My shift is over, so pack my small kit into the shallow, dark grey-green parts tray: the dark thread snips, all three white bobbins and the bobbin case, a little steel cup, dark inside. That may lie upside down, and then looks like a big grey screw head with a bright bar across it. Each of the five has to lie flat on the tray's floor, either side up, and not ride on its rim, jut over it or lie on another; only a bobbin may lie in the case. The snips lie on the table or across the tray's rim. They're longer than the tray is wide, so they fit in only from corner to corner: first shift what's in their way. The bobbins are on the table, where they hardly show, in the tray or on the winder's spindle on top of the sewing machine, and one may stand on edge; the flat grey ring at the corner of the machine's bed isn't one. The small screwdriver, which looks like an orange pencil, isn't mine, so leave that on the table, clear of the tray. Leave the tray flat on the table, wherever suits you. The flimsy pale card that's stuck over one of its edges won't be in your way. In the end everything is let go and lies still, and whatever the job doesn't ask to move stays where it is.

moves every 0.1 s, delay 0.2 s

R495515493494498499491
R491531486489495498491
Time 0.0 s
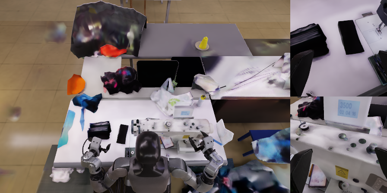C558 R579730326463528589593505537082e581744261 L441755324531560574593496464082e443753262

R484546480484492497483
R479551478484490496487
R475553476484489495483e473492468
R473552476485489495489e472489469
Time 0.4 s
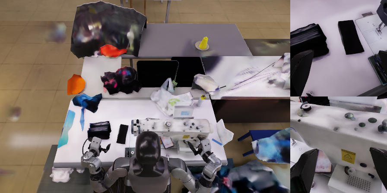C558 R577739321460538584591509539068e577744255 L441755324531560574593496464082e443753262

R469550477487489496484
R468550478489489497489
R466550477490489496489
R465550477490489496494e477488484
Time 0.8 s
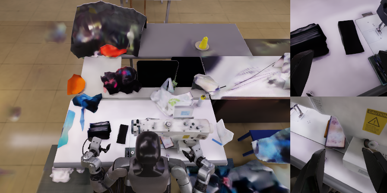C558 R569758312454555570588514546047e567742244 L441755324531560574593496464082e443753262

R463550482490490494500e482489488
R462551486490492493500
R465546499490498490500
R468541508490502487500
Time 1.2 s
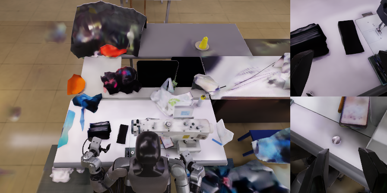C558 R558779303451568555583517553037e558740239 L441755324531560574593496464082e443753262

R476526516492505486500
R483516517494506487500
R490507516496506490500
R494503514497506491500
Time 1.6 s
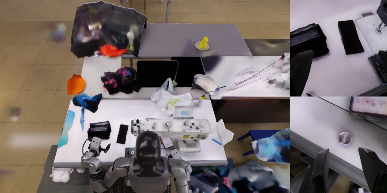C558 R548792306464580549586509549037e556746242 L441755324531560574593496464082e443753262

R497500509498503493500
R498498505499502495500
R497497502
R497496502
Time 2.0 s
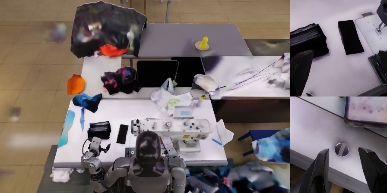C558 R547795311476585548590501543037e550754248 L441755324531560574593496464082e443753262

R496496502
R496495503
R496495502
R497495502
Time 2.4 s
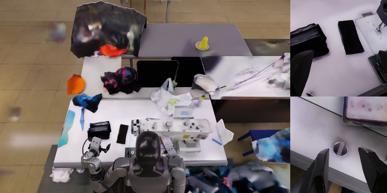C558 R547795311478586547591500543037e550755249 L441755324531560574593496464082e443753262

R498495503
R499495504
R500495503
R500495503
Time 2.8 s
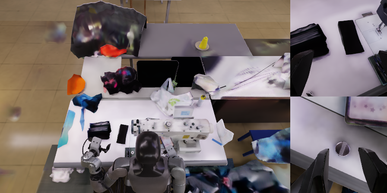C558 R547795310478586546590501543037e550755249 L441755324531560574593496464082e443753262

R500495503
R499495503
R499495503
R499501504
R499505504
R499510502
R501512497
R501518493495500500500
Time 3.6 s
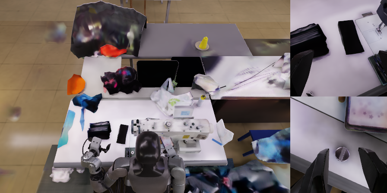C558 R546794313477583550590499544037e549755249 L441755324531560574593496464082e443753262

R501521491493500500500e492501501
R501524490492500500500e490501501
R502526488492500500500
R503526488492500499500
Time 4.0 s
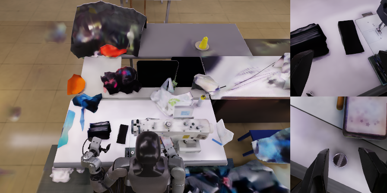C558 R545793315476581553590497544037e548755249 L441755324531560574593496464082e443753262

R501525488492500500500
R499523489492501501494
R499520489492501501494
R499519489492500501488
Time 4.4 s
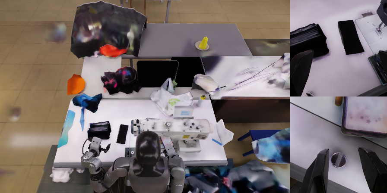C558 R546796315477582553590496544037e546755249 L441755324531560574593496464082e443753262

R499519488492500501488
R499519488492500501488
R499519487492500501488
R500515490493500501489
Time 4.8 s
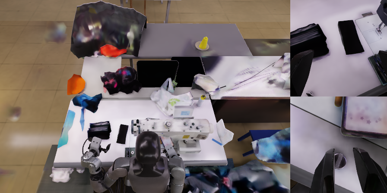C558 R546796315477581553590496544023e545755249 L441755324531560574593496464082e443753262

R500510493496500500492
R500507495497501500494
R501506494497501500495
R501505495497501500500
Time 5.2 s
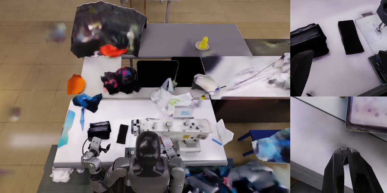C558 R546799313476583550589499545005e545755249 L441755324531560574593496464082e443753262

R501505495497501500500
R501505494497501500500
R501505494497501500500
R501505495497501500500
R501505495497501500500
R501505494497501500500
R501505495497501500500
R501505495497501500500
R501505495497501500500
R501505495497501501500
R501505495497501501500
R501504495497501500500
R501504495497501500500
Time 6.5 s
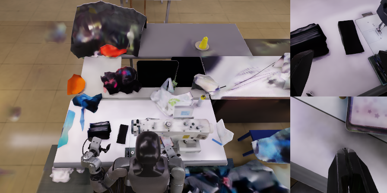C558 R545799313476583550589498545000e545755249 L441755324531560574593496464082e443753262

R501505495497501500500
R501505495497501500500
R500505495497501500500
R500502495497501500518
R501499495497501500518
R501497494496501500532
R499495495497500501521
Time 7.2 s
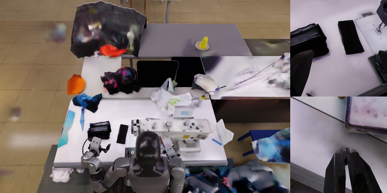C558 R546799313477583551590498544010e545755249 L441755324531560574593496464082e443753262

R499496498499500500511
R500496501
R500497501
R500497501
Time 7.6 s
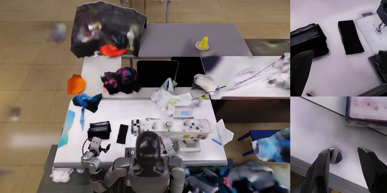C558 R546799311477585547591501542036e546755249 L441755324531560574593496464082e443753262

R500497501
R499497502
R500498501
hold
hold
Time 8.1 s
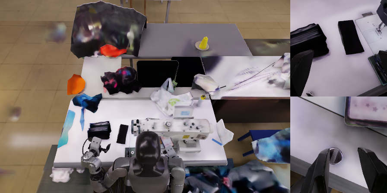C558 R546798312478585548591500542036e546755249 L441755324531560574593496464082e443753262

hold
R497500498500493500500
R495500495500486500500
R493500493500481501500
R492501492499481502500
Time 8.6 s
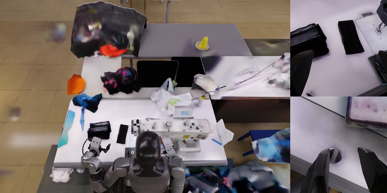C558 R546798311476585547588499547036e547754249 L441755324531560574593496464082e443753262

R495505494499486501500
R497507496500491501500
R498508497500495501500
R500507498e496501500
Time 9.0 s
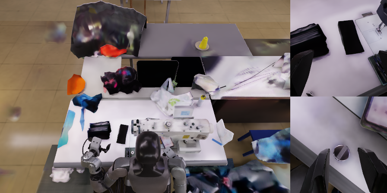C558 R544798309466585541577500564036e552753248 L441755324531560574593496464082e443753262

R501508499e494502501
R502508499
R503508499
R502505500499501499494
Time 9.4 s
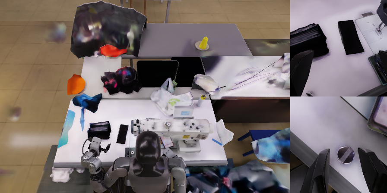C558 R543800309463584540574501567036e552753247 L441755324531560574593496464082e443753262

R501503500499501500494
R501501500500501500488
R500501499500501500488
R500501500500501500488
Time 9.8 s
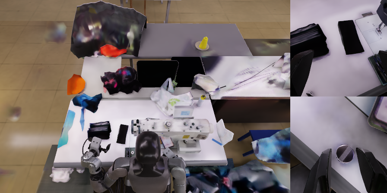C558 R544802309464585539574500567029e552753248 L441755324531560574593496464082e443753262

R500501500500501501488
R501501499499501500494
R500501499499500500494
R501501499499501500494
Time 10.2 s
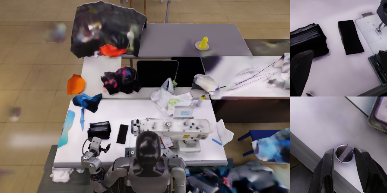C558 R543802309464585539574500567024e552753248 L441755324531560574593496464082e443753262

R501501499500500500504
hold
hold
hold
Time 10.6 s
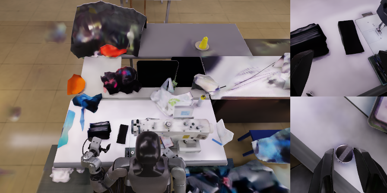C558 R543802309464585540574500567024e551753248 L441755324531560574593496464082e443753262

hold
hold
hold
hold
R501494499
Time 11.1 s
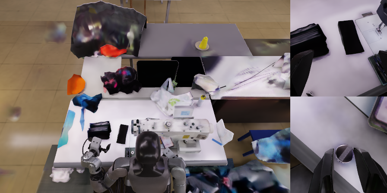C558 R543802309464584540574500567024e552753248 L441755324531560574593496464082e443753262

R500488499
R493481500500492500500
R485478504502484500500
R480482504502478501500
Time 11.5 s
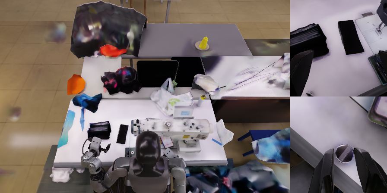C558 R544801308465586538575502566024e552753247 L441755324531560574593496464082e443753262

R478487503502477502500
R478491501502476501500
R477493501503475501500
R477494500502475501500
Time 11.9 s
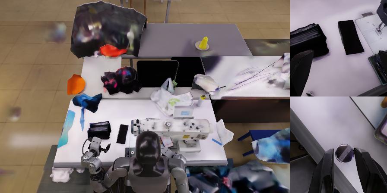C558 R540796308457586528558502582024e558754251 L441755324531560574593496464082e443753262

R476495500502475502500
R475496499501475501500e520506524
R474497498501475501500e520506527
R471497496500475502500
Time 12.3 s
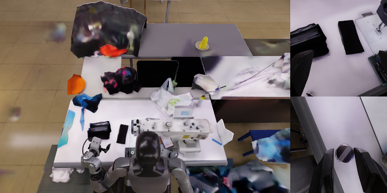C558 R534795308451585518536501593024e562756255 L441755324531560574593496464082e443753262

R469497496499476503500
R469497496500475502500
R469498495500475501500e506507539
R467498495500475501500e504506544
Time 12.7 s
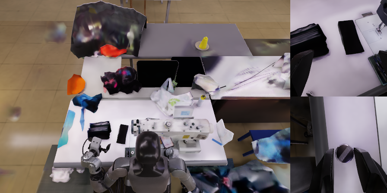C558 R526795308448585504509501600024e567758265 L441755324531560574593496464082e443753262

R464498494499475501500
R460498492499477502500
R459499493499478501500
R461499495500482500500e479503540
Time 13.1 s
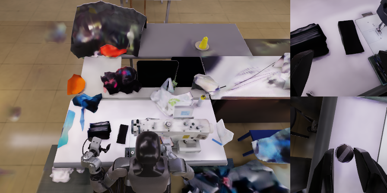C558 R515795307450585488477501597024e567761281 L441755324531560574593496464082e443753262

R464500497501485500500e479500540
R465500494499488500500
R464499493499490501500
R467498497500492501500
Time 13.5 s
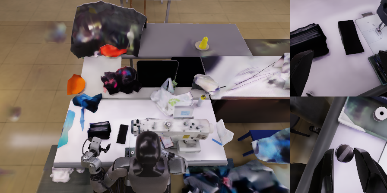C558 R502795307453586478459501591024e559763293 L441755324531560574593496464082e443753262

R472498499501494500500e478495523
R474497501502496501500e481493523
R476497498501497501500
R481497497
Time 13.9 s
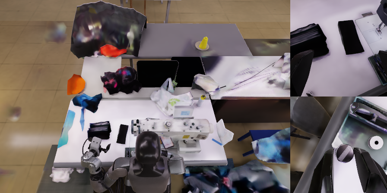C558 R491795306455586475453501588025e550763299 L441755324531560574593496464082e443753262

R486496500
R491495501502497501500e494495511
R493495501502497502500e496495510
R495495500501497502500
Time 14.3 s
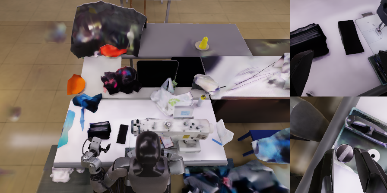C558 R487796305456586474453503588025e546762302 L441755324531560574593496464082e443753262

R495494500501498502500
R495494501502498502500
R495494501502498502500
R495495500501498502500
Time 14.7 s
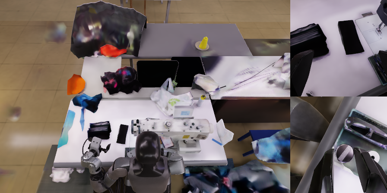C558 R486796305456586474453503588025e546761304 L441755324531560574593496464082e443753262

R496496500
R498497500
R499498501
hold
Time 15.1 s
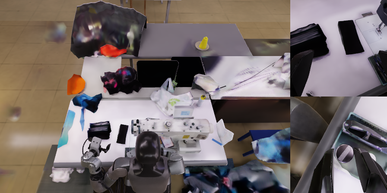C558 R485795305455586474452501587025e546761304 L441755324531560574593496464082e443753262

hold
hold
hold
R499504500
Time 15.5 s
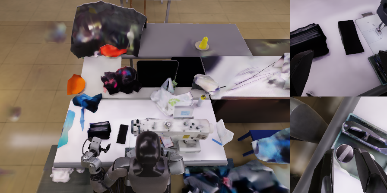C558 R485795306455585474451501587025e545760304 L441755324531560574593496464082e443753262

R498508499
R499511499
R499510499
R500509499
R500509499e501499503
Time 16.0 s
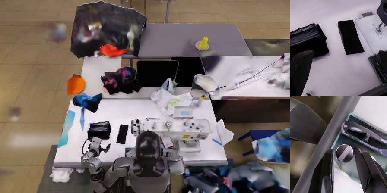C558 R484796305454585474451501587025e545761304 L441755324531560574593496464082e443753262

R500509498e501499503
R501509497
R502508498500500499514
R502505499500499499506
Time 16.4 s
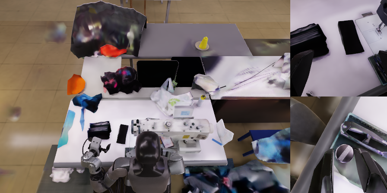C558 R484798306454585474451500587025e545761304 L441755324531560574593496464082e443753262

R502504499
R503504499
R503503499
R503503499
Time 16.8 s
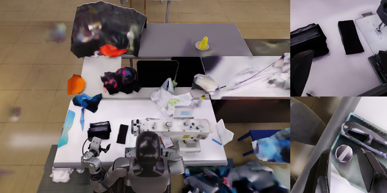C558 R483799305454585474451500587031e545761304 L441755324531560574593496464082e443753262

R502502499
R501502500
hold
hold
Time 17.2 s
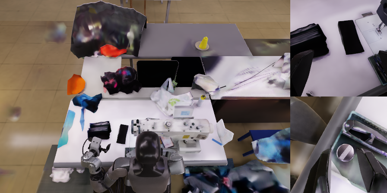C558 R484800305455585474450500587031e546761304 L441755324531560574593496464082e443753262

hold
hold
R500493500 L511511503498507502487
R500487500 L521522505495513505487
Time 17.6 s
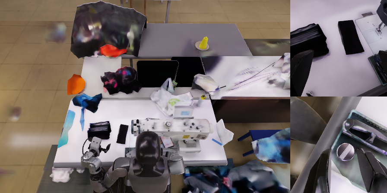C558 R484800305455585474451501587031e546761304 L441755324531560574593496464082e443753262

R502481500498503501500 L530532506493519507478
R503479501496506503500 L532535505493521508485
R506486503491510506500 L534536503493522508478e496492495
R509495505488514508500 L535536502494522508484e493491498
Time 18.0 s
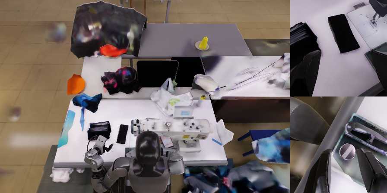C558 R485796304455585472451503587031e546760304 L448762326539565565586498450060e443753262

R517501505488515510500 L539536499494523506483
R522501506490516512500 L538536499495522506490
R530498507495514510500 L536535494495522507495
R533494508499512509500e538494476 L537534491495522508500
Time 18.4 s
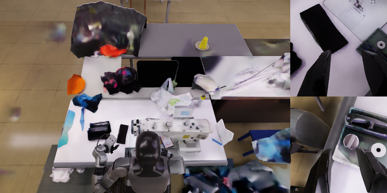C558 R490797305444577469467513593031e553762298 L460775327547574548571500429036e442751262

R542491508503510505500e541488475 L536531486495521508500
R546487506504510505500 L536529482495521508500
R552487506506512502500 L531523481497518506500
R554486507508513501500 L526518482498515505500
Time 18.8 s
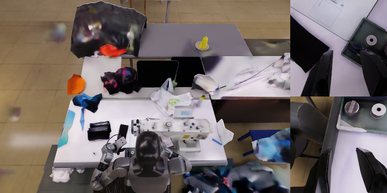C558 R502797306436572474479515597031e566761290 L471786324550581532553501415033e439750266

R550487509509513500500 L520512485498511504500
R546488508509512500500 L516508488499509504500
R536489508509510500500 L510505491499506502500
R530491507509509499500 L507503494500504501500
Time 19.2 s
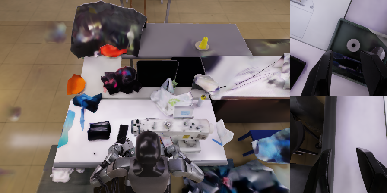C558 R524795306433574490497510599031e580751274 L481793318549585518535500406033e438751270

R521493507507506499500 L504501498
R515495505504504499500 L503499500
R508497504502502499500 L502498501
R506499501 L502498501
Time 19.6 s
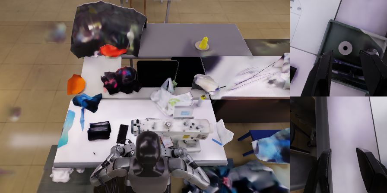C558 R533792308433574503506502600031e583744267 L482795316548586515532499405033e438751271

R504500500 L501498501
R503500499 L501498501
R502500499
R502500499
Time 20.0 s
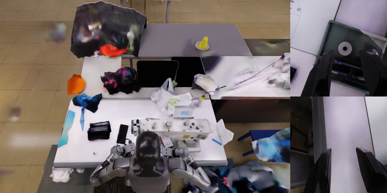C558 R535792309433574505508501600031e583744266 L483794316548586515531499405033e438751271

hold
hold
hold
L501503501
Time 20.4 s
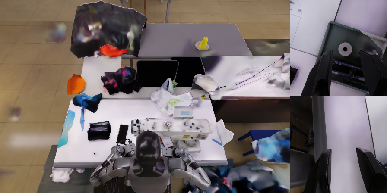C558 R535792309434575504508501600031e583743266 L483794316548586515531500405033e438751271

L502505501
L502508500
L503508499
L503507499
L502506499
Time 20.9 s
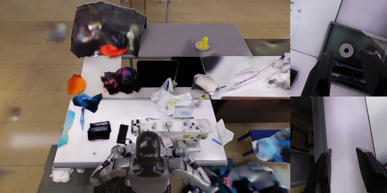C558 R535792309434575504508501600031e583743266 L483796317548586516531500405033e438751272

L502505499
L502504500
L501504499
L501505499
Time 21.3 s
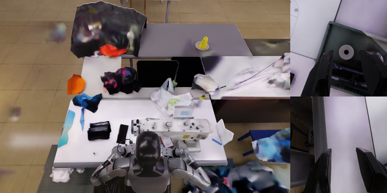C558 R535792309434575504508501600031e583743266 L484797317548586516531500405033e439752272

L501505499
L501505499
L500505498
L500505498
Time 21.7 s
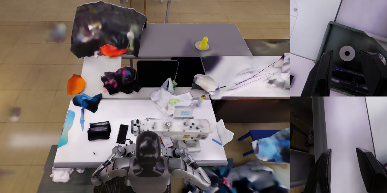C558 R535792309434575504508501600031e583743266 L484798317548586516531501405033e439752272

L501505499
L501505498
L501506498
L500505498
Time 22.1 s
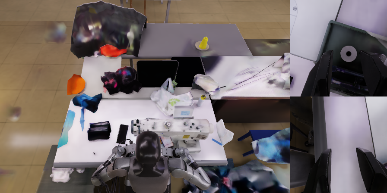C558 R535792309434575504508501600031e583743266 L484800317548586516531501405033e439753272

L500504498499500500494
L501502498499500500494
L501502498499499500488
L500502498499499500488
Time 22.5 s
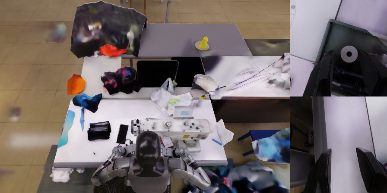C558 R535792309434575504508501600031e583743266 L484801317548586516530501405030e439753272

L500501498499500500488
L500500499499500500489
L500501499499500500494
L500501498499500500494
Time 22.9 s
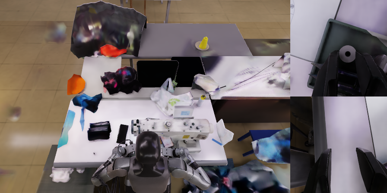C558 R535792309434575504508501600031e583743266 L484801317548586516531501405020e439753272

L500501498499500500494
L500500499499500500504
hold
hold
hold
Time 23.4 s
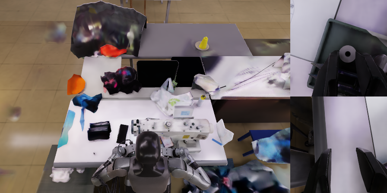C558 R535792309434575504508501600031e583743266 L484801317548586516531501405020e439753272

hold
L500496499
L501492499
L503492498
L506493498
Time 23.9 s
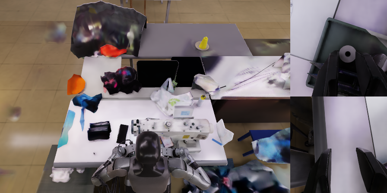C558 R535792309434575504508501600031e583743266 L484801316547587515531499405020e439753272

L506496497
L506497497
L505497499
L505497500
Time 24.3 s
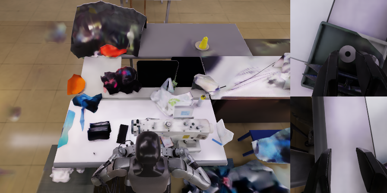C558 R535792309434575504508501600031e583743266 L485799315548587514531498405020e439753272

L505498499
L504499499
L504499500
L504498500
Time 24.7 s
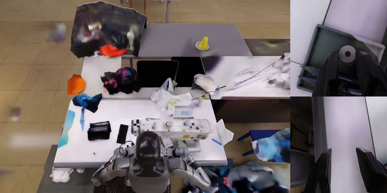C558 R535792309434575504508501600031e583743266 L487799313548587514531498405020e440753272

L504498499
L504498500
L504499500
L504499500
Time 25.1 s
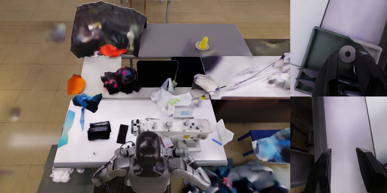C558 R535792309434575504508501600031e583743266 L488799313548587514531499405020e440753271

L503500501
L502501502
L502502502e504503494
L501503502e504503494
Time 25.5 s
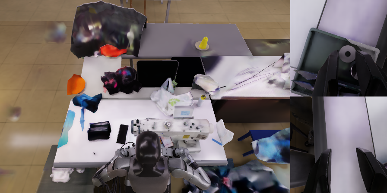C558 R535792309434575504508501600031e583743266 L489799312548587514531499405020e440754271

L501503502
L500502502
L501500502502500499514
L501499502502500499509
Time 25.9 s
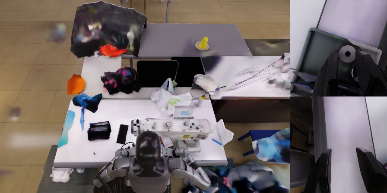C558 R535792309434575504508501600031e583743266 L489800312548587515531499405020e441755270

L501499502
L501499503
L500499502
hold
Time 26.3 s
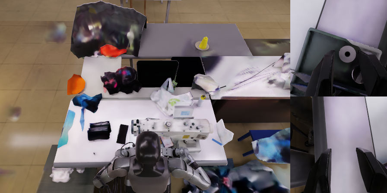C558 R535792309434575504508501600031e583743266 L489801312548586515531499405029e442755270

hold
hold
hold
hold
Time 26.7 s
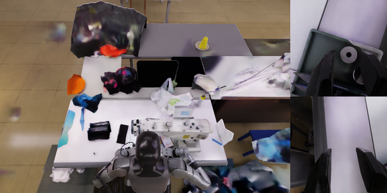C558 R535792309434575504508501600031e583743266 L489800313548586516531500405029e442755269

L500494500
L500487500
L497484499501496497500
L495484498502492494500
L492488498504488490500
L491491501506485487500
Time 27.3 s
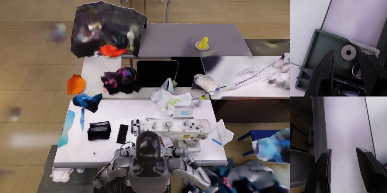C558 R535792309434575504508501600031e583743266 L488797313548586517533501405029e441754269

L488494502507482488500
L488494503508481489500
L488495502506480492500
L489496500503480494500
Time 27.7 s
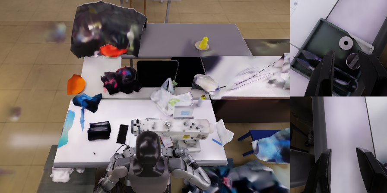C558 R535792309434575504508501600031e583743266 L484795310554577532552499415029e447748253

L490497498500479496500
L492498496498478497500
L494498496498478497500
L494498496497478498500
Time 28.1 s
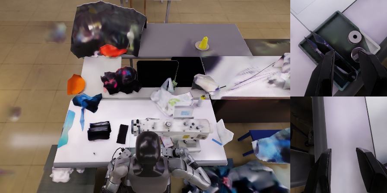C558 R535792309434575504508501600031e583743266 L480794310550573547570498429029e454744245

L496499495498478498500
L498499495498478498500
L499499495500478499500
L500498496501479500500
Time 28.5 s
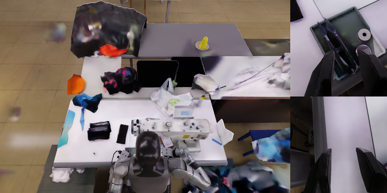C558 R535792309434575504508501600031e583743266 L477794309536574557587496451029e462742239

L500498496501482500500
L501498498502484500500
L502498499502487500500
L503499498501489500500
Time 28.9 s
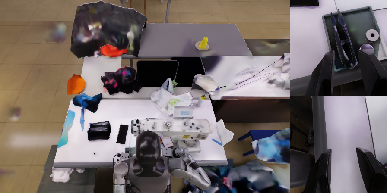C558 R535792309434575504508501600031e583743266 L474793307517574566598497478029e473738236

L504500498500493500500
L504500498500496500500
L504501498
L503501498
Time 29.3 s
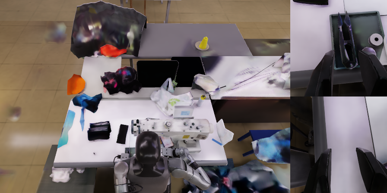C558 R535792309434575504508501600031e583743266 L474793307507573568600499490029e478736235

L503501498
L503500498
L503500498
L502500499
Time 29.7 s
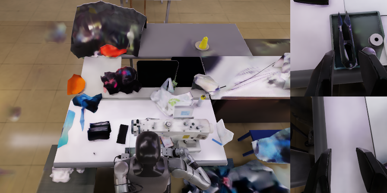C558 R535792309434575504508501600031e583743266 L474793307506573569600500491029e478736235

hold
hold
hold
L500503500500499499504
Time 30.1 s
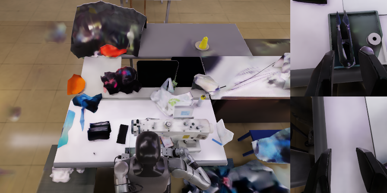C558 R535792309434575504508501600031e583743266 L475793306507573568600499491029e479735235

L501505501
L501506501
L500505502
L500504502
L500503503
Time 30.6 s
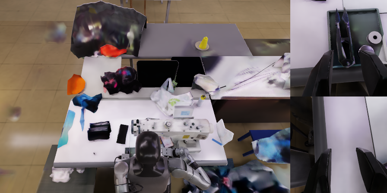C558 R535792309434575504508501600031e583743266 L475795306507573568600498492032e479736236

L500503502
L500504502
L500504502
L500503502
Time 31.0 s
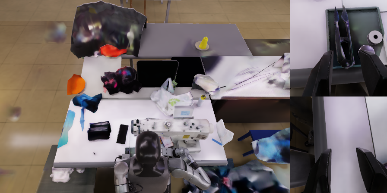C558 R535792309434575504508501600031e583743266 L476796306507573568600498492032e479737236

L499503502501499501500
L499503502
L500504503
L500504503
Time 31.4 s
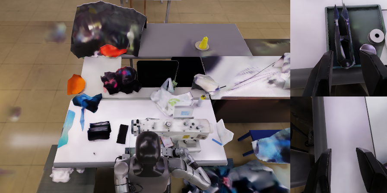C558 R535792309434575504508501600031e583743266 L476798306507573568600498493032e479738236

L499504502
L499503501
L499503500499499500494
L500503500499499500494
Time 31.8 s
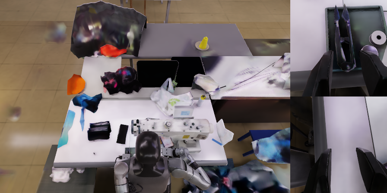C558 R535792309434575504508501600031e583743266 L476798307506572569600498493032e479739237

L499503499499500500488
L499503499498500500488
L499502498498500500488
L500502498498500500494
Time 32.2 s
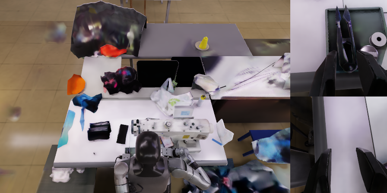C558 R535792309434575504508501600031e583743266 L476798308506571570600498493024e479740237

L500502498499500500494
L500502498499500500494
L500501498499500500504
L500501498
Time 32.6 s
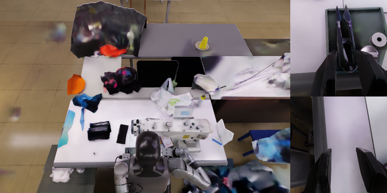C558 R535792309434575504508501600031e583743266 L476798308506572569600498493023e479740237

L500501498
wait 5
L500495499
L500488499
L500486501501509500500
L501485507505517500500
L501485512508522499500
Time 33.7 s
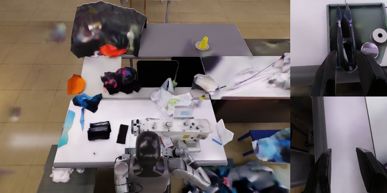C558 R535792309434575504508501600031e583743266 L475798306505574567600498494023e479738236

L501486514509521499500
L501487514509522498500
L501489512508522498500
L502490511507522498500
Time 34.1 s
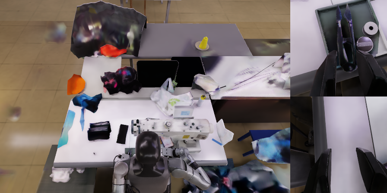C558 R535792309434575504508501600031e583743266 L476797305523575563595498468023e470738236

L502491511507522498500
L502491511507520498500
L502491510507517498500
L503491510507514498500
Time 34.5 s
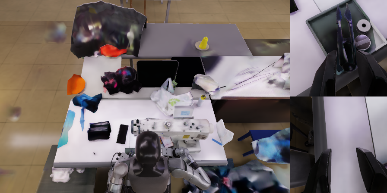C558 R535792309434575504508501600031e583743266 L476796306538573557585497447023e461739239

L503492510507512498500
L503492510507509498500
L503492509506506498500
L504491509506504498500
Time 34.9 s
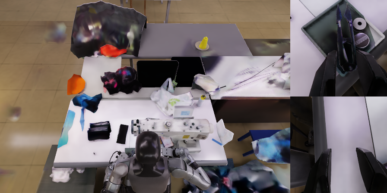C558 R535792309434575504508501600031e583743266 L476796306548572550574497433023e455740241

L504491509506503498500
L503491509506502498500
L503491510506502499500
L502493507505501499500
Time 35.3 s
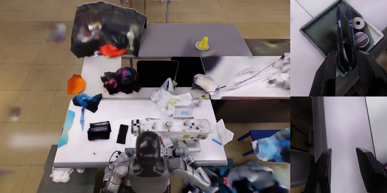C558 R535792309434575504508501600031e583743266 L476796306550572548572496431023e454741242

L502495504503501500500
L501497503
hold
hold
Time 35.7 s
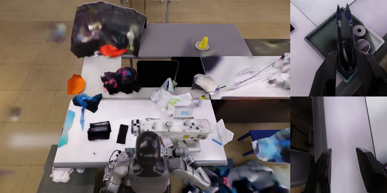C558 R535792309434575504508501600031e583743266 L476794308552569551571499429023e454741242

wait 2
L500502500
L500504500
L500505499499500501500
L500506499
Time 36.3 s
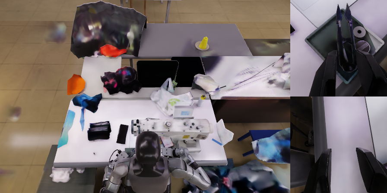C558 R535792309434575504508501600031e583743266 L476794308552568551571499429023e454741242

L500505499
L500506499498500501500
L500506498
L500506499
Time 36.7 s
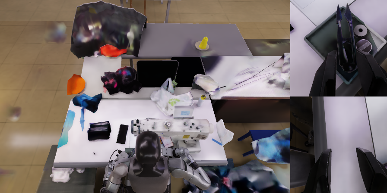C558 R535792309434575504508501600031e583743266 L476795309551569551571499429023e454742243

L500505498499499501500
L501505499499499502500
L500505499
L501505499
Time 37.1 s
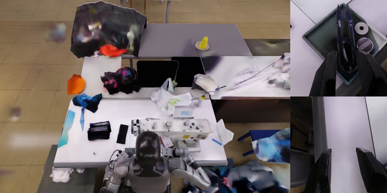C558 R535792309434575504508501600031e583743266 L476797308551570550571499430023e454743243

L501504499499500501500
L500504499499500501514
L500503499499500500506
hold
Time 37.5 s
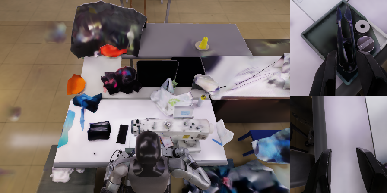C558 R535792309434575504508501600031e583743266 L476798308549571550571500430025e454743243

L500502499
L501501499
hold
hold
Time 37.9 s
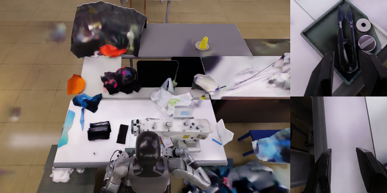C558 R535792309434575504508501600031e583743266 L476799308549572550571499430029e454743244

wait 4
L500494500
L499487500
L490481503498501503500
L482479505496501505500
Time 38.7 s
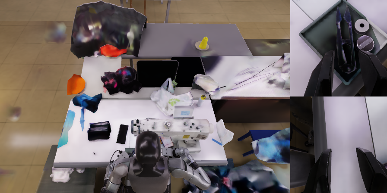C558 R535792309434575504508501600031e583743266 L477798308549572549571499430029e454743244

L463490510492503510500
L449501513488504514500
L437507515486503517500
L433507512485501517500
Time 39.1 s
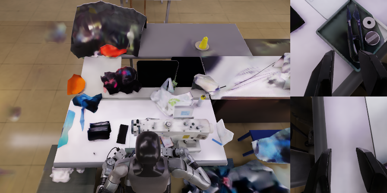C558 R535792309434575504508501600031e583743266 L471793309546577545569500428029e450741245

L431504510486500517500
L430501510486500518500
L433498509486500518500
L435495509487500518500
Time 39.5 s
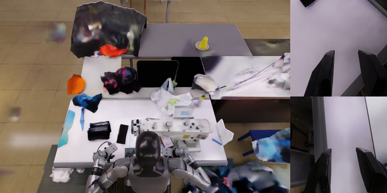C558 R535792309434575504508501600031e583743266 L447796313530592525564500423029e437739258

L443494507489499516500
L450494505491499514500
L460495505493499512500
L467495505495500510500
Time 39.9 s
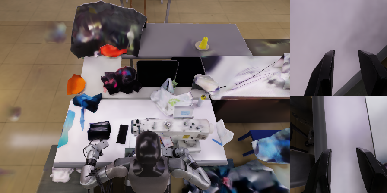C558 R535792309434575504508501600031e583743266 L429795315513599509562499422029e431734268

L477495504496500508500
L483495505498500506500
L490495506500499504500
L493495505
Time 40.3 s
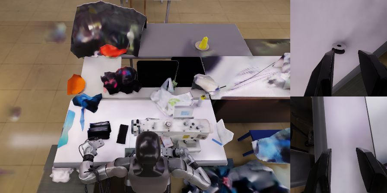C558 R535792309434575504508501600031e583743266 L418795314502600500562499421029e429732273

L494495506
L495495506
L495495506
L495495506
L496495506
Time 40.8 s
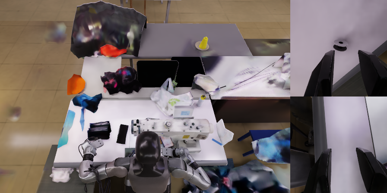C558 R535792309434575504508501600031e583743266 L416795314500600498562498422029e429732274

L497497504
L499498502
hold
hold
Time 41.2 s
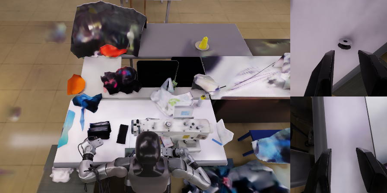C558 R535792309434575504508501600031e583743266 L415794315499600499562500422029e429731274

hold
hold
L500504500500503500504
L500507499500504500500
L500509498500505499500
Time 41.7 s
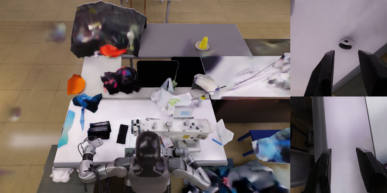C558 R535792309434575504508501600031e583743266 L415794316499600500562501422030e429731274

L500509498500505499500
L500508499500505500500
L500508499500504500500
L500507499500503500500
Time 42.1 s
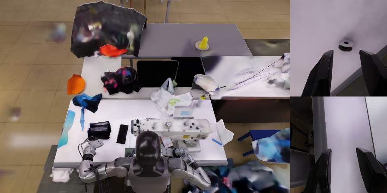C558 R535792309434575504508501600031e583743266 L415796315499600500558500418033e429732274

L500506499
L501506499
L501506499
L501506499
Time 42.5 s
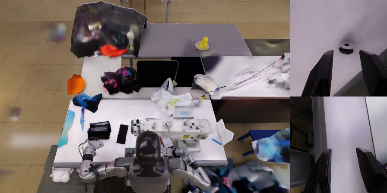C558 R535792309434575504508501600031e583743266 L415797315499600500555501416033e429733275

L500506499
L500506499
L500506499
L501506498
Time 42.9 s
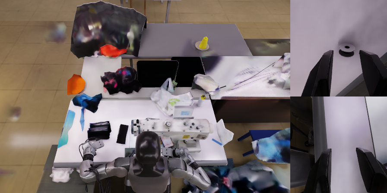C558 R535792309434575504508501600031e583743266 L415799316499600500555501416033e429734275

L501506498
L501505499
L501505500
L501506499
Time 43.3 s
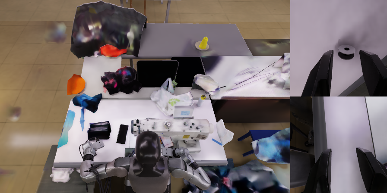C558 R535792309434575504508501600031e583743266 L415800315499600500555501416033e430734275

L501505499500501499494
L501503499500501499494
L500502499500500500488
L501502499500500500488
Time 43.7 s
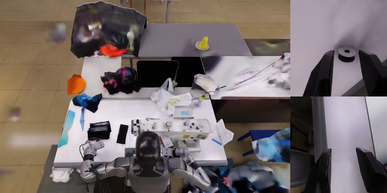C558 R535792309434575504508501600031e583743266 L415801315499600500554501416029e430735275

L501502499500500500488
L501501499500500499489
L501501499499500499494
L501501499499500499494
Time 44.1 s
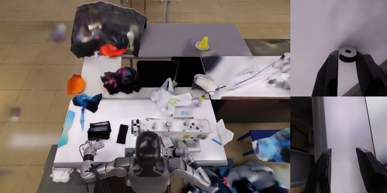C558 R535792309434575504508501600031e583743266 L415801315499600500554501416020e430735275

L501501499499500500494
L501501499500500500504
hold
hold
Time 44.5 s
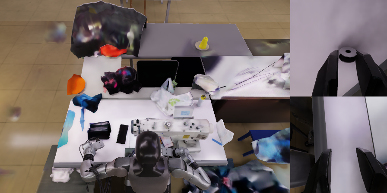C558 R535792309434575504508501600031e583743266 L415802315499600500554500416020e430735275

hold
L501494500
L501488500
L511481501503502493500
L521475506507505488500
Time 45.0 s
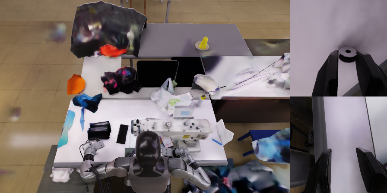C558 R535792309434575504508501600031e583743266 L415801315499600500554500416020e430735275

L530479508509507483500
L534485509510508481500
L535492507509508481500
L536496504508509481500
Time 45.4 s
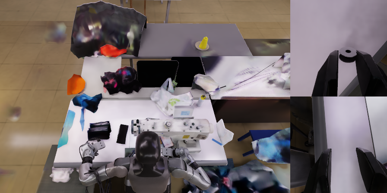C558 R535792309434575504508501600031e583743266 L421796314511599504550498414020e430732271

L537496504508510481500
L538497503507510480500
L541497502506510480500
L543498500506510480500
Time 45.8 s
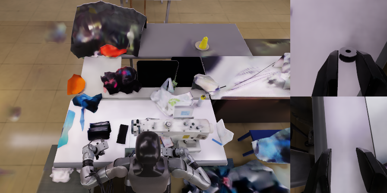C558 R535792309434575504508501600031e583743266 L435795316537592513540497408020e432736268

L547498499505510480500
L550497500505511480500
L550497499505511481500
L550497498505511481500
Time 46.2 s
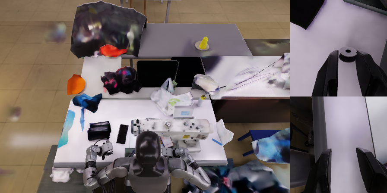C558 R535792309434575504508501600031e583743266 L451795317559580515529497404020e434742267

L544497497504510483500
L540497498504509485500e505510506
L531498497502507488500e503507506
L525498497502505490500
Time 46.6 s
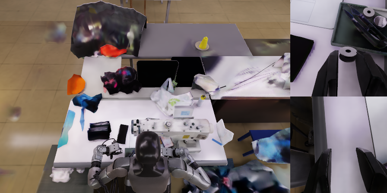C558 R535792309434575504508501600031e583743266 L467794318576564513518499402020e437748268

L517498498501503493500
L512498498501503495500
L506498500500502497500
L503498500
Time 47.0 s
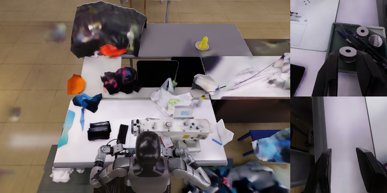C558 R535792309434575504508501600031e583743266 L475794317582556510512500401020e438750269

L501498499
L501498499
L501498499
hold
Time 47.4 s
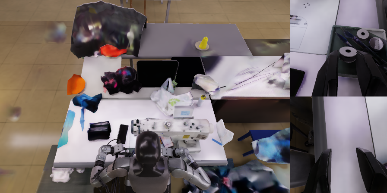C558 R535792309434575504508501600031e583743266 L476794318583554510511500401020e438751270

hold
hold
hold
L500503500
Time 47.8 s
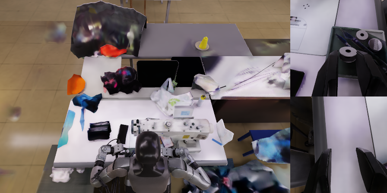C558 R535792309434575504508501600031e583743266 L476793317584554509511499401020e438751270

L500505500
L500507500
L500508499
L500507500
L500507500
L500506500
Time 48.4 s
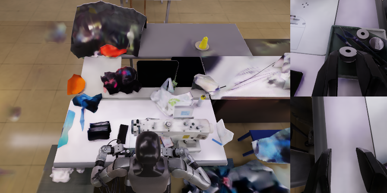C558 R535792309434575504508501600031e583743266 L477795317584553509511499401020e439752270

L500505499e498498502
L500505499e498498502
L500505500
L500504501
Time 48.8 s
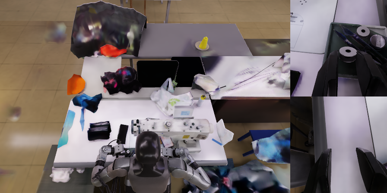C558 R535792309434575504508501600031e583743266 L477797317584554508510499401020e439752271

L500504501
L500505501
L501505501
L500506500
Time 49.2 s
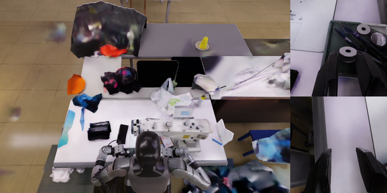C558 R535792309434575504508501600031e583743266 L477798317584553508510499401020e439752272

L500506500
L500505500
L500504500500500501514
L500503500500500501508
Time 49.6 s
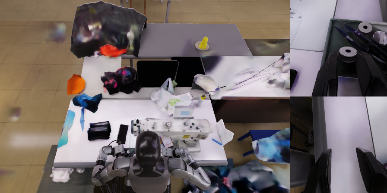C558 R535792309434575504508501600031e583743266 L477799317584553509511499401020e439753272

hold
hold
hold
hold
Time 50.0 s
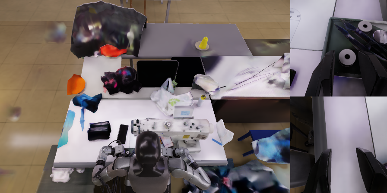C558 R535792309434575504508501600031e583743266 L477800317584554508510499401028e440753272

hold
hold
hold
hold
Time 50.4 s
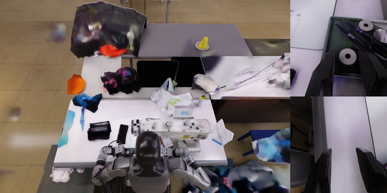C558 R535792309434575504508501600031e583743266 L477800317584554508510499401028e440753272

hold
L500493500
L500487500
L503475498500502499500
L506467495500504498500
L516457487500511497500
L524450480500517496500
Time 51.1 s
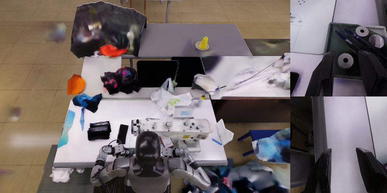C558 R535792309434575504508501600031e583743266 L477795316584554507508499400028e438750271

L529446475500521496500
L530447474500522495500
L531448474499522496500
L531449474498522496500
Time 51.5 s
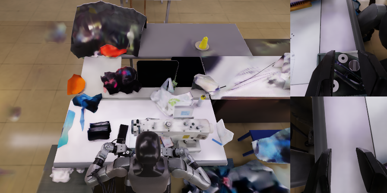C558 R535792309434575504508501600031e583743266 L485779310585552490488500401028e433742272

L531449478498521498500
L531451481498520498500e495476544
L529455487497517500505e500477553
L528458490495514501505
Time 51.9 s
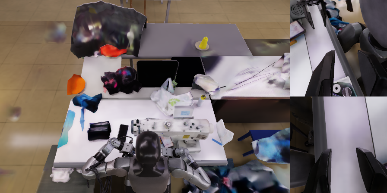C558 R535792309434575504508501600031e583743266 L496761304580550468462503408028e430736281

L528460499494511504500
L527464505493509507500
L529470518494504511500
L531475531496499513500
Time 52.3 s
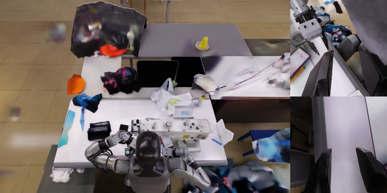C558 R535792309434575504508501600031e583743266 L506746303574552458446509417032e432730300

L535482543500493514500
L538487549504489514500
L540494555506485515500
L541496556507484515500
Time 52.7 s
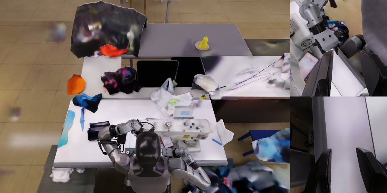C558 R535792309434575504508501600031e583743266 L519734313564562454441502420032e450722324

L538499555507482514500
L535500552507483513500
L529500546506485511500
L525499541506486509500
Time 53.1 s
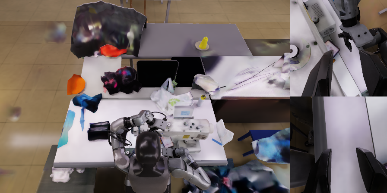C558 R535792309434575504508501600031e583743266 L532733328558574466451499413032e466712330

L518498534506488507500
L515497528505490505500
L510496520504493503500
L506495515503495502500
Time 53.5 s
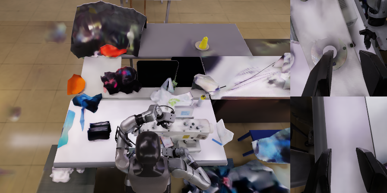C558 R535792309434575504508501600031e583743266 L542735341552583478464498407032e481707330

L502494509502497501500
L501493505
L501493503
L501493502
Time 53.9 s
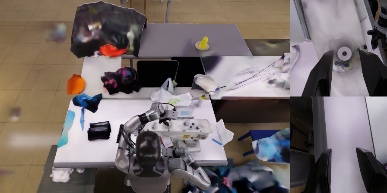C558 R535792309434575504508501600031e583743266 L544736346549585483470498405032e487705328

L501494501
L501494501
L501495501
L500496501
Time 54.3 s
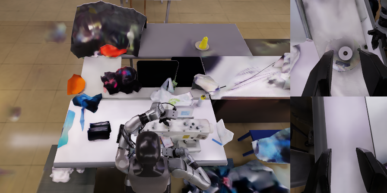C558 R535792309434575504508501600031e583743266 L544735346549585483470498404032e487705328

L500498501
hold
hold
hold
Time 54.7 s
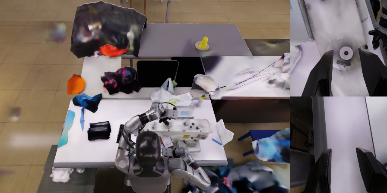C558 R535792309434575504508501600031e583743266 L544734346550585484471499404032e487705328

L500503500
L500505499
L500507499
L500509499
L500508499
L499507499
L499506499
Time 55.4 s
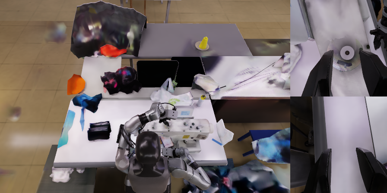C558 R535792309434575504508501600031e583743266 L544736347550585485471500404032e486705328

L500506499
L500506499
L500506499
L500506498
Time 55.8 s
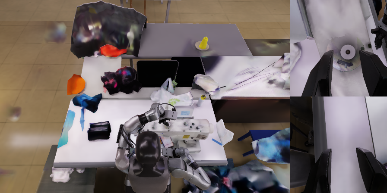C558 R535792309434575504508501600031e583743266 L544738347550586485471500404032e486707329

L500505498
L500505498
L500505498
L500506498
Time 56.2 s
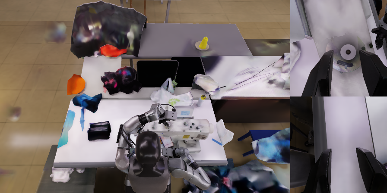C558 R535792309434575504508501600031e583743266 L544739347550586486471500404032e485707329

L500506499
L500505499
L500505498e497499500
L500504498
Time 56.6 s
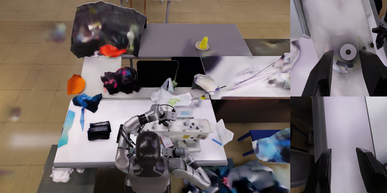C558 R535792309434575504508501600031e583743266 L544740347550586485472500404032e485708329

L500504498499501500494
L501502498500501500494
L501501499500501500488
L500501498500501500488
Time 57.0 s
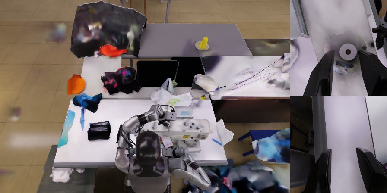C558 R535792309434575504508501600031e583743266 L543741346550585485472500404030e484708329

L500501497499501500488
L500501497499501500494
L500501497498500500494
L500501497498500500494
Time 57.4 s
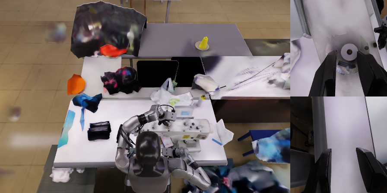C558 R535792309434575504508501600031e583743266 L544741347550585486472502404024e484708329

L500501498499500500504
L500501498
L500501498
L500501498
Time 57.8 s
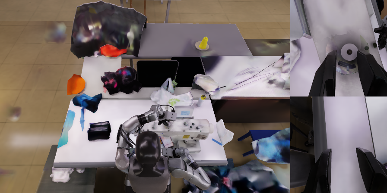C558 R535792309434575504508501600031e583743266 L544741347551585487472502404024e484708329

L500501498
L500501498
L500501498
L500501498
L500501498
L500500498
L500500498
L500501498
L500499498
L500498497
L500497497
L500496497
L500494497
L500492497
L500489497
L500486497
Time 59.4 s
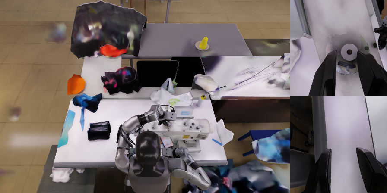C558 R535792309434575504508501600031e583743266 L544741347550585487472502404024e484708329

L500487497
L500487497
L500489498
L501497502501500499504
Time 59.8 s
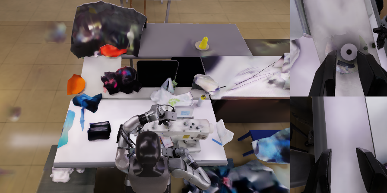C558 R535792309434575504508501600031e583743266 L544741347549586486473500404024e485707329

L501498502
L501498501
L501499501501501500504
L500499501501500500504
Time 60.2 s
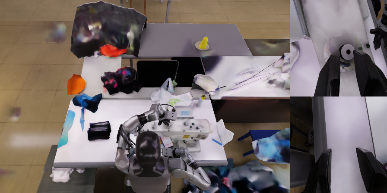C558 R535792309434575504508501600031e583743266 L543738346550585485472499404017e484706329

L500500501500500500504
L500501501500500501504
L500501501500500501504
L499502500500500501504
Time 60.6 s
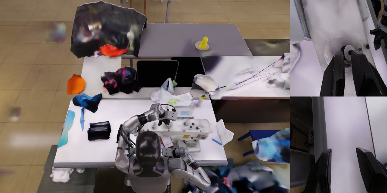C558 R535792309434575504508501600031e583743266 L544738346551585485471500404009e485706329

L499502500500500500504
L499502500500500500504
hold
hold
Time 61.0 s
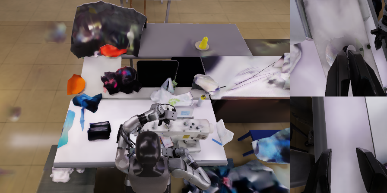C558 R535792309434575504508501600031e583743266 L544737346551585486471501404004e485706329

L499502500499499500504
L500501501499499500514
L500501501499499501506
L500501502
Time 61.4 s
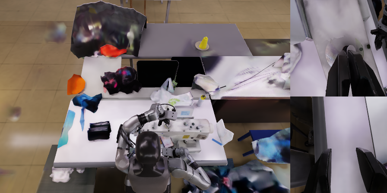C558 R535792309434575504508501600031e583743266 L544737346551585485471501404005e485706329

L500501502
L500500502501501500509
L500500501501501500509
L500499501501500500523
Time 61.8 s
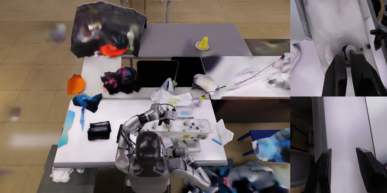C558 R535792309434575504508501600031e583743266 L544738346551585485471500404008e485706329

L501497500502500500518
L501496501502500499510
L501495502
L502495502
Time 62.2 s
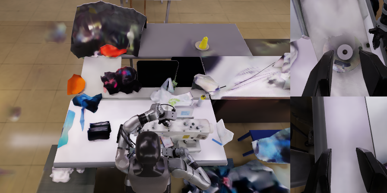C558 R535792309434575504508501600031e583743266 L543739346549585483471498404032e485706329

L502495502
L501495502
L501496501
L501498501
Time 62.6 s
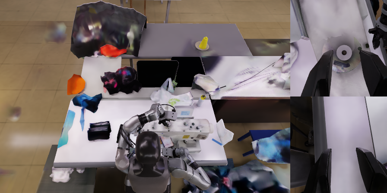C558 R535792309434575504508501600031e583743266 L544739346549585483470499404033e485706329

hold
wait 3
L500500500502506506500
L500501500505512511500
L500504500505513511500
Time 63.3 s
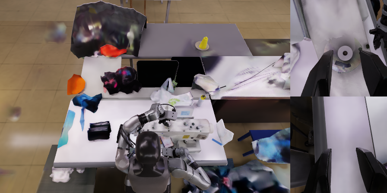C558 R535792309434575504508501600031e583743266 L544738346549585484469500405033e486706328

L496506504503508508500
L496506503502505506500
L498506502502504505500
L498505501502503504500
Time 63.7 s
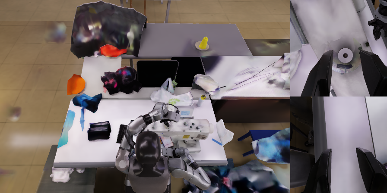C558 R535792309434575504508501600031e583743266 L545738345538591482457500410033e491704326

L498504501
L498504501
L498505501
L498506501e499496499
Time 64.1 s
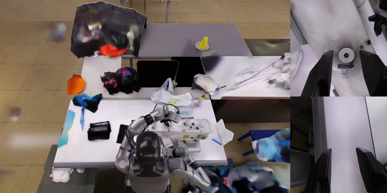C558 R535792309434575504508501600031e583743266 L545739346535592483454501411033e493704325

L498507501e498496499
L498507499
L498507500
L498505500
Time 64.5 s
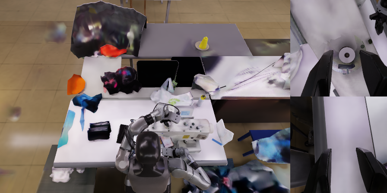C558 R535792309434575504508501600031e583743266 L544740346534593483454501411033e493703325

L498505500498499500494
L498504500498499500494
L498504500498499501488
L499503500499499501488
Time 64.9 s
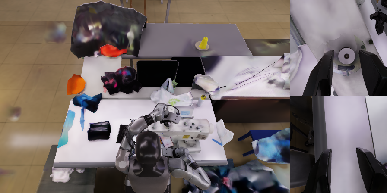C558 R535792309434575504508501600031e583743266 L544741346534592483453501412030e492704325

L499503500499499501488
L499502500499499500489
L499502500499499500494
L499502500499500501494
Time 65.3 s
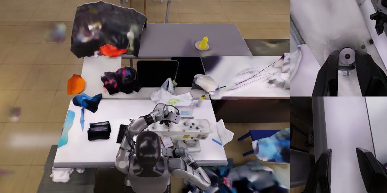C558 R535792309434575504508501600031e583743266 L544741346534592483454501411020e492704325

L499502500499500501494
L499502500500500501504
L499502500
hold
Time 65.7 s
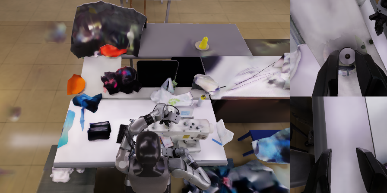C558 R535792309434575504508501600031e583743266 L544741346535592482454500411019e492704325

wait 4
L499498501
L500495501
L500492500
L499489500
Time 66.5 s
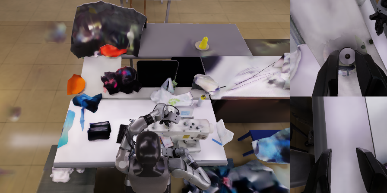C558 R535792309434575504508501600031e583743266 L544741346534592482454500411019e492704325

L499481500
L499475500
L485472488499501499500
L473473477500503498500
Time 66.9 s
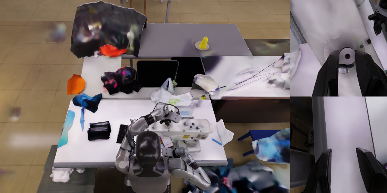C558 R535792309434575504508501600031e583743266 L544740346534592482454500411019e494703325

L461480459498506498500
L459489449498508498500e441480495
L454498451497505497500e439489492
L451505454496502497500
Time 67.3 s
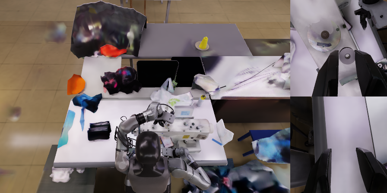C558 R535792309434575504508501600031e583743266 L534732341535592481455498411019e482697325

L450514461495498498500
L449518467495495498500
L450523473494492497500
L451524478494490496500e446529468
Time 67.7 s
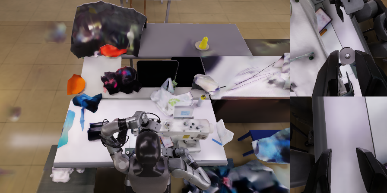C558 R535792309434575504508501600031e583743266 L513734326539589477459495409020e456697319

L453527484495489495500e452531458
L454527489497489495500
L458532494501487495500
L461538495501486495500
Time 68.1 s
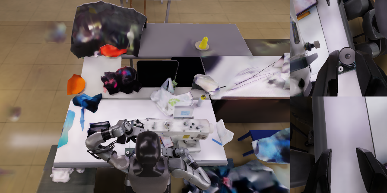C558 R535792309434575504508501600031e583743266 L494744319547585476476486404020e437706306

L470543498502486496500
L477545501504486497500
L488547504506486498500
L493548505506485499500
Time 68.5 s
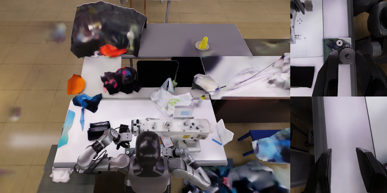C558 R535792309434575504508501600031e583743266 L480759316555582485497484401020e431710286

L500545507507486499500
L503543508507486500500
L506537508506488501500
L506534508505489502500
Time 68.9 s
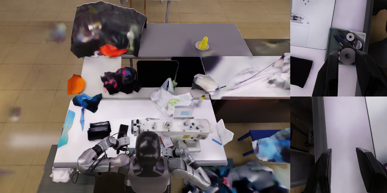C558 R535792309434575504508501600031e583743266 L477776318556583501516490402020e431711285

L507528507505490502500
L506525507505491502500
L507518506504493501500
L507515505503494500500
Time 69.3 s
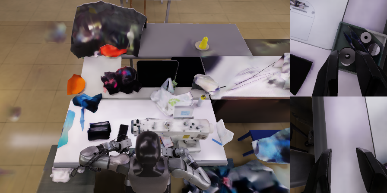C558 R535792309434575504508501600031e583743266 L478787320553584511528495404020e430715292

L505509504502495500500
L504505503502496499500
L503501502
L503500501
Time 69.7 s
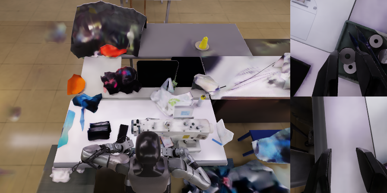C558 R535792309434575504508501600031e583743266 L480794321549585518535500406020e430719297

L503498501
L503498500
L503498500
L503498500
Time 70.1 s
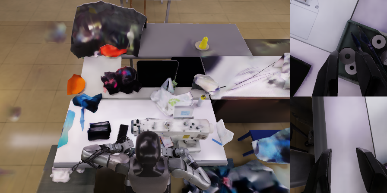C558 R535792309434575504508501600031e583743266 L480794322549585519536500407020e430720297

L503498500
L502499500
hold
hold
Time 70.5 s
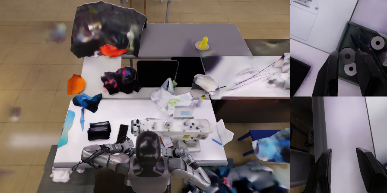C558 R535792309434575504508501600031e583743266 L480794321550585519536500407020e430720297

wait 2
L500502501
L500503501
L500505501
L500505500
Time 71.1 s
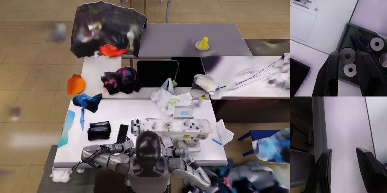C558 R535792309434575504508501600031e583743266 L481794321550584520536500407020e430720297

L500505500
L499505500
L499505499
L499505499
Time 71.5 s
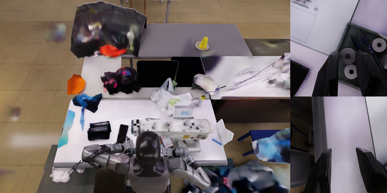C558 R535792309434575504508501600031e583743266 L481795322550584520537500407020e431721298

L499505499
L499505500
L499505500
L499505500
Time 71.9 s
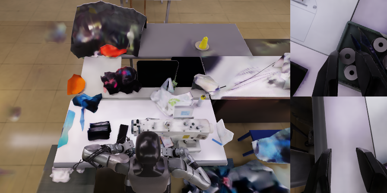C558 R535792309434575504508501600031e583743266 L481797322550584520537500407020e431722299

L499505499
L500505499
L500504499
L499502500500501501514
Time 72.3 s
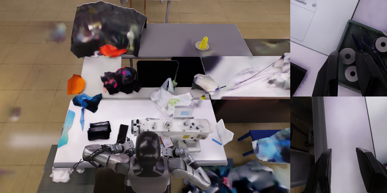C558 R535792309434575504508501600031e583743266 L481798322550584520537500407020e431723300

L499501500500501501509
L499501499
hold
hold
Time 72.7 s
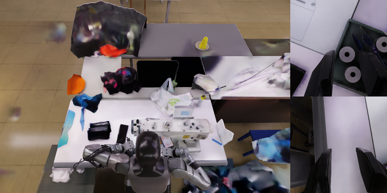C558 R535792309434575504508501600031e583743266 L481799322550584520537500407029e431723300

hold
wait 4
L500495500
L500489500
L500483499
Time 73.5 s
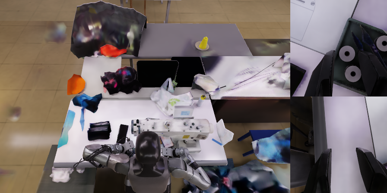C558 R535792309434575504508501600031e583743266 L481799322550584520536500407029e431723300

L500481498
L493491490499499497531
L486503481498498494530
L488496477499500497520
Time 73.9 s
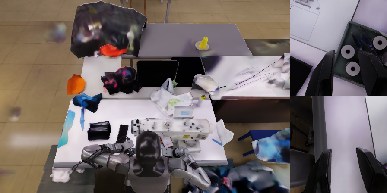C558 R535792309434575504508501600031e583743266 L480794322549585520536501407035e430719297

L493483477500502501505
L497478479
L497482480
L498489486499501500500
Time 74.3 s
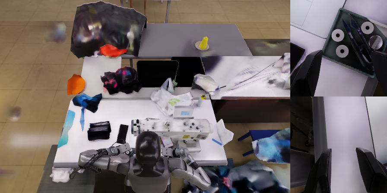C558 R535792309434575504508501600031e583743266 L475791315550584521538500407060e430714289

L499492489
L501497492
L500499495
L501500496
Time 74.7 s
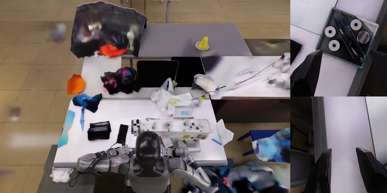C558 R535792309434575504508501600031e583743266 L474787311549585520536501407060e431710283

L501500497
L501500497
L500500497
L500501497
hold
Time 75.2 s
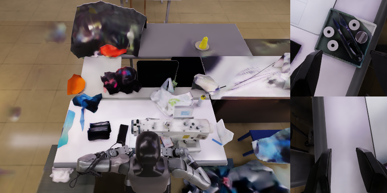C558 R535792309434575504508501600031e583743266 L474786311550584520536501407060e431709283

hold
hold
hold
hold
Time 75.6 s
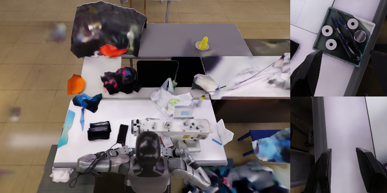C558 R535792309434575504508501600031e583743266 L474787310550585519536500407060e431709282

hold
hold
hold
hold
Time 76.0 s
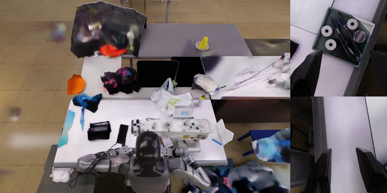C558 R535792309434575504508501600031e583743266 L474787310550585519536500407060e431709283

hold
hold
hold
hold
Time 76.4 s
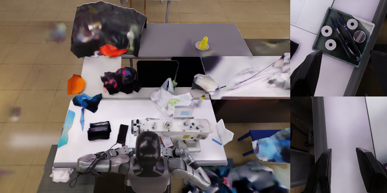C558 R535792309434575504508501600031e583743266 L474787310550585519536500407060e431709283

hold
hold
hold
hold
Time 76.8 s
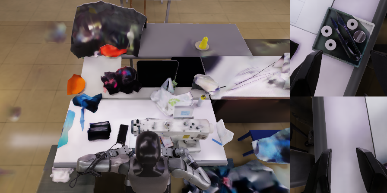C558 R535792309434575504508501600031e583743266 L474787310550585519536500407060e431709283

done
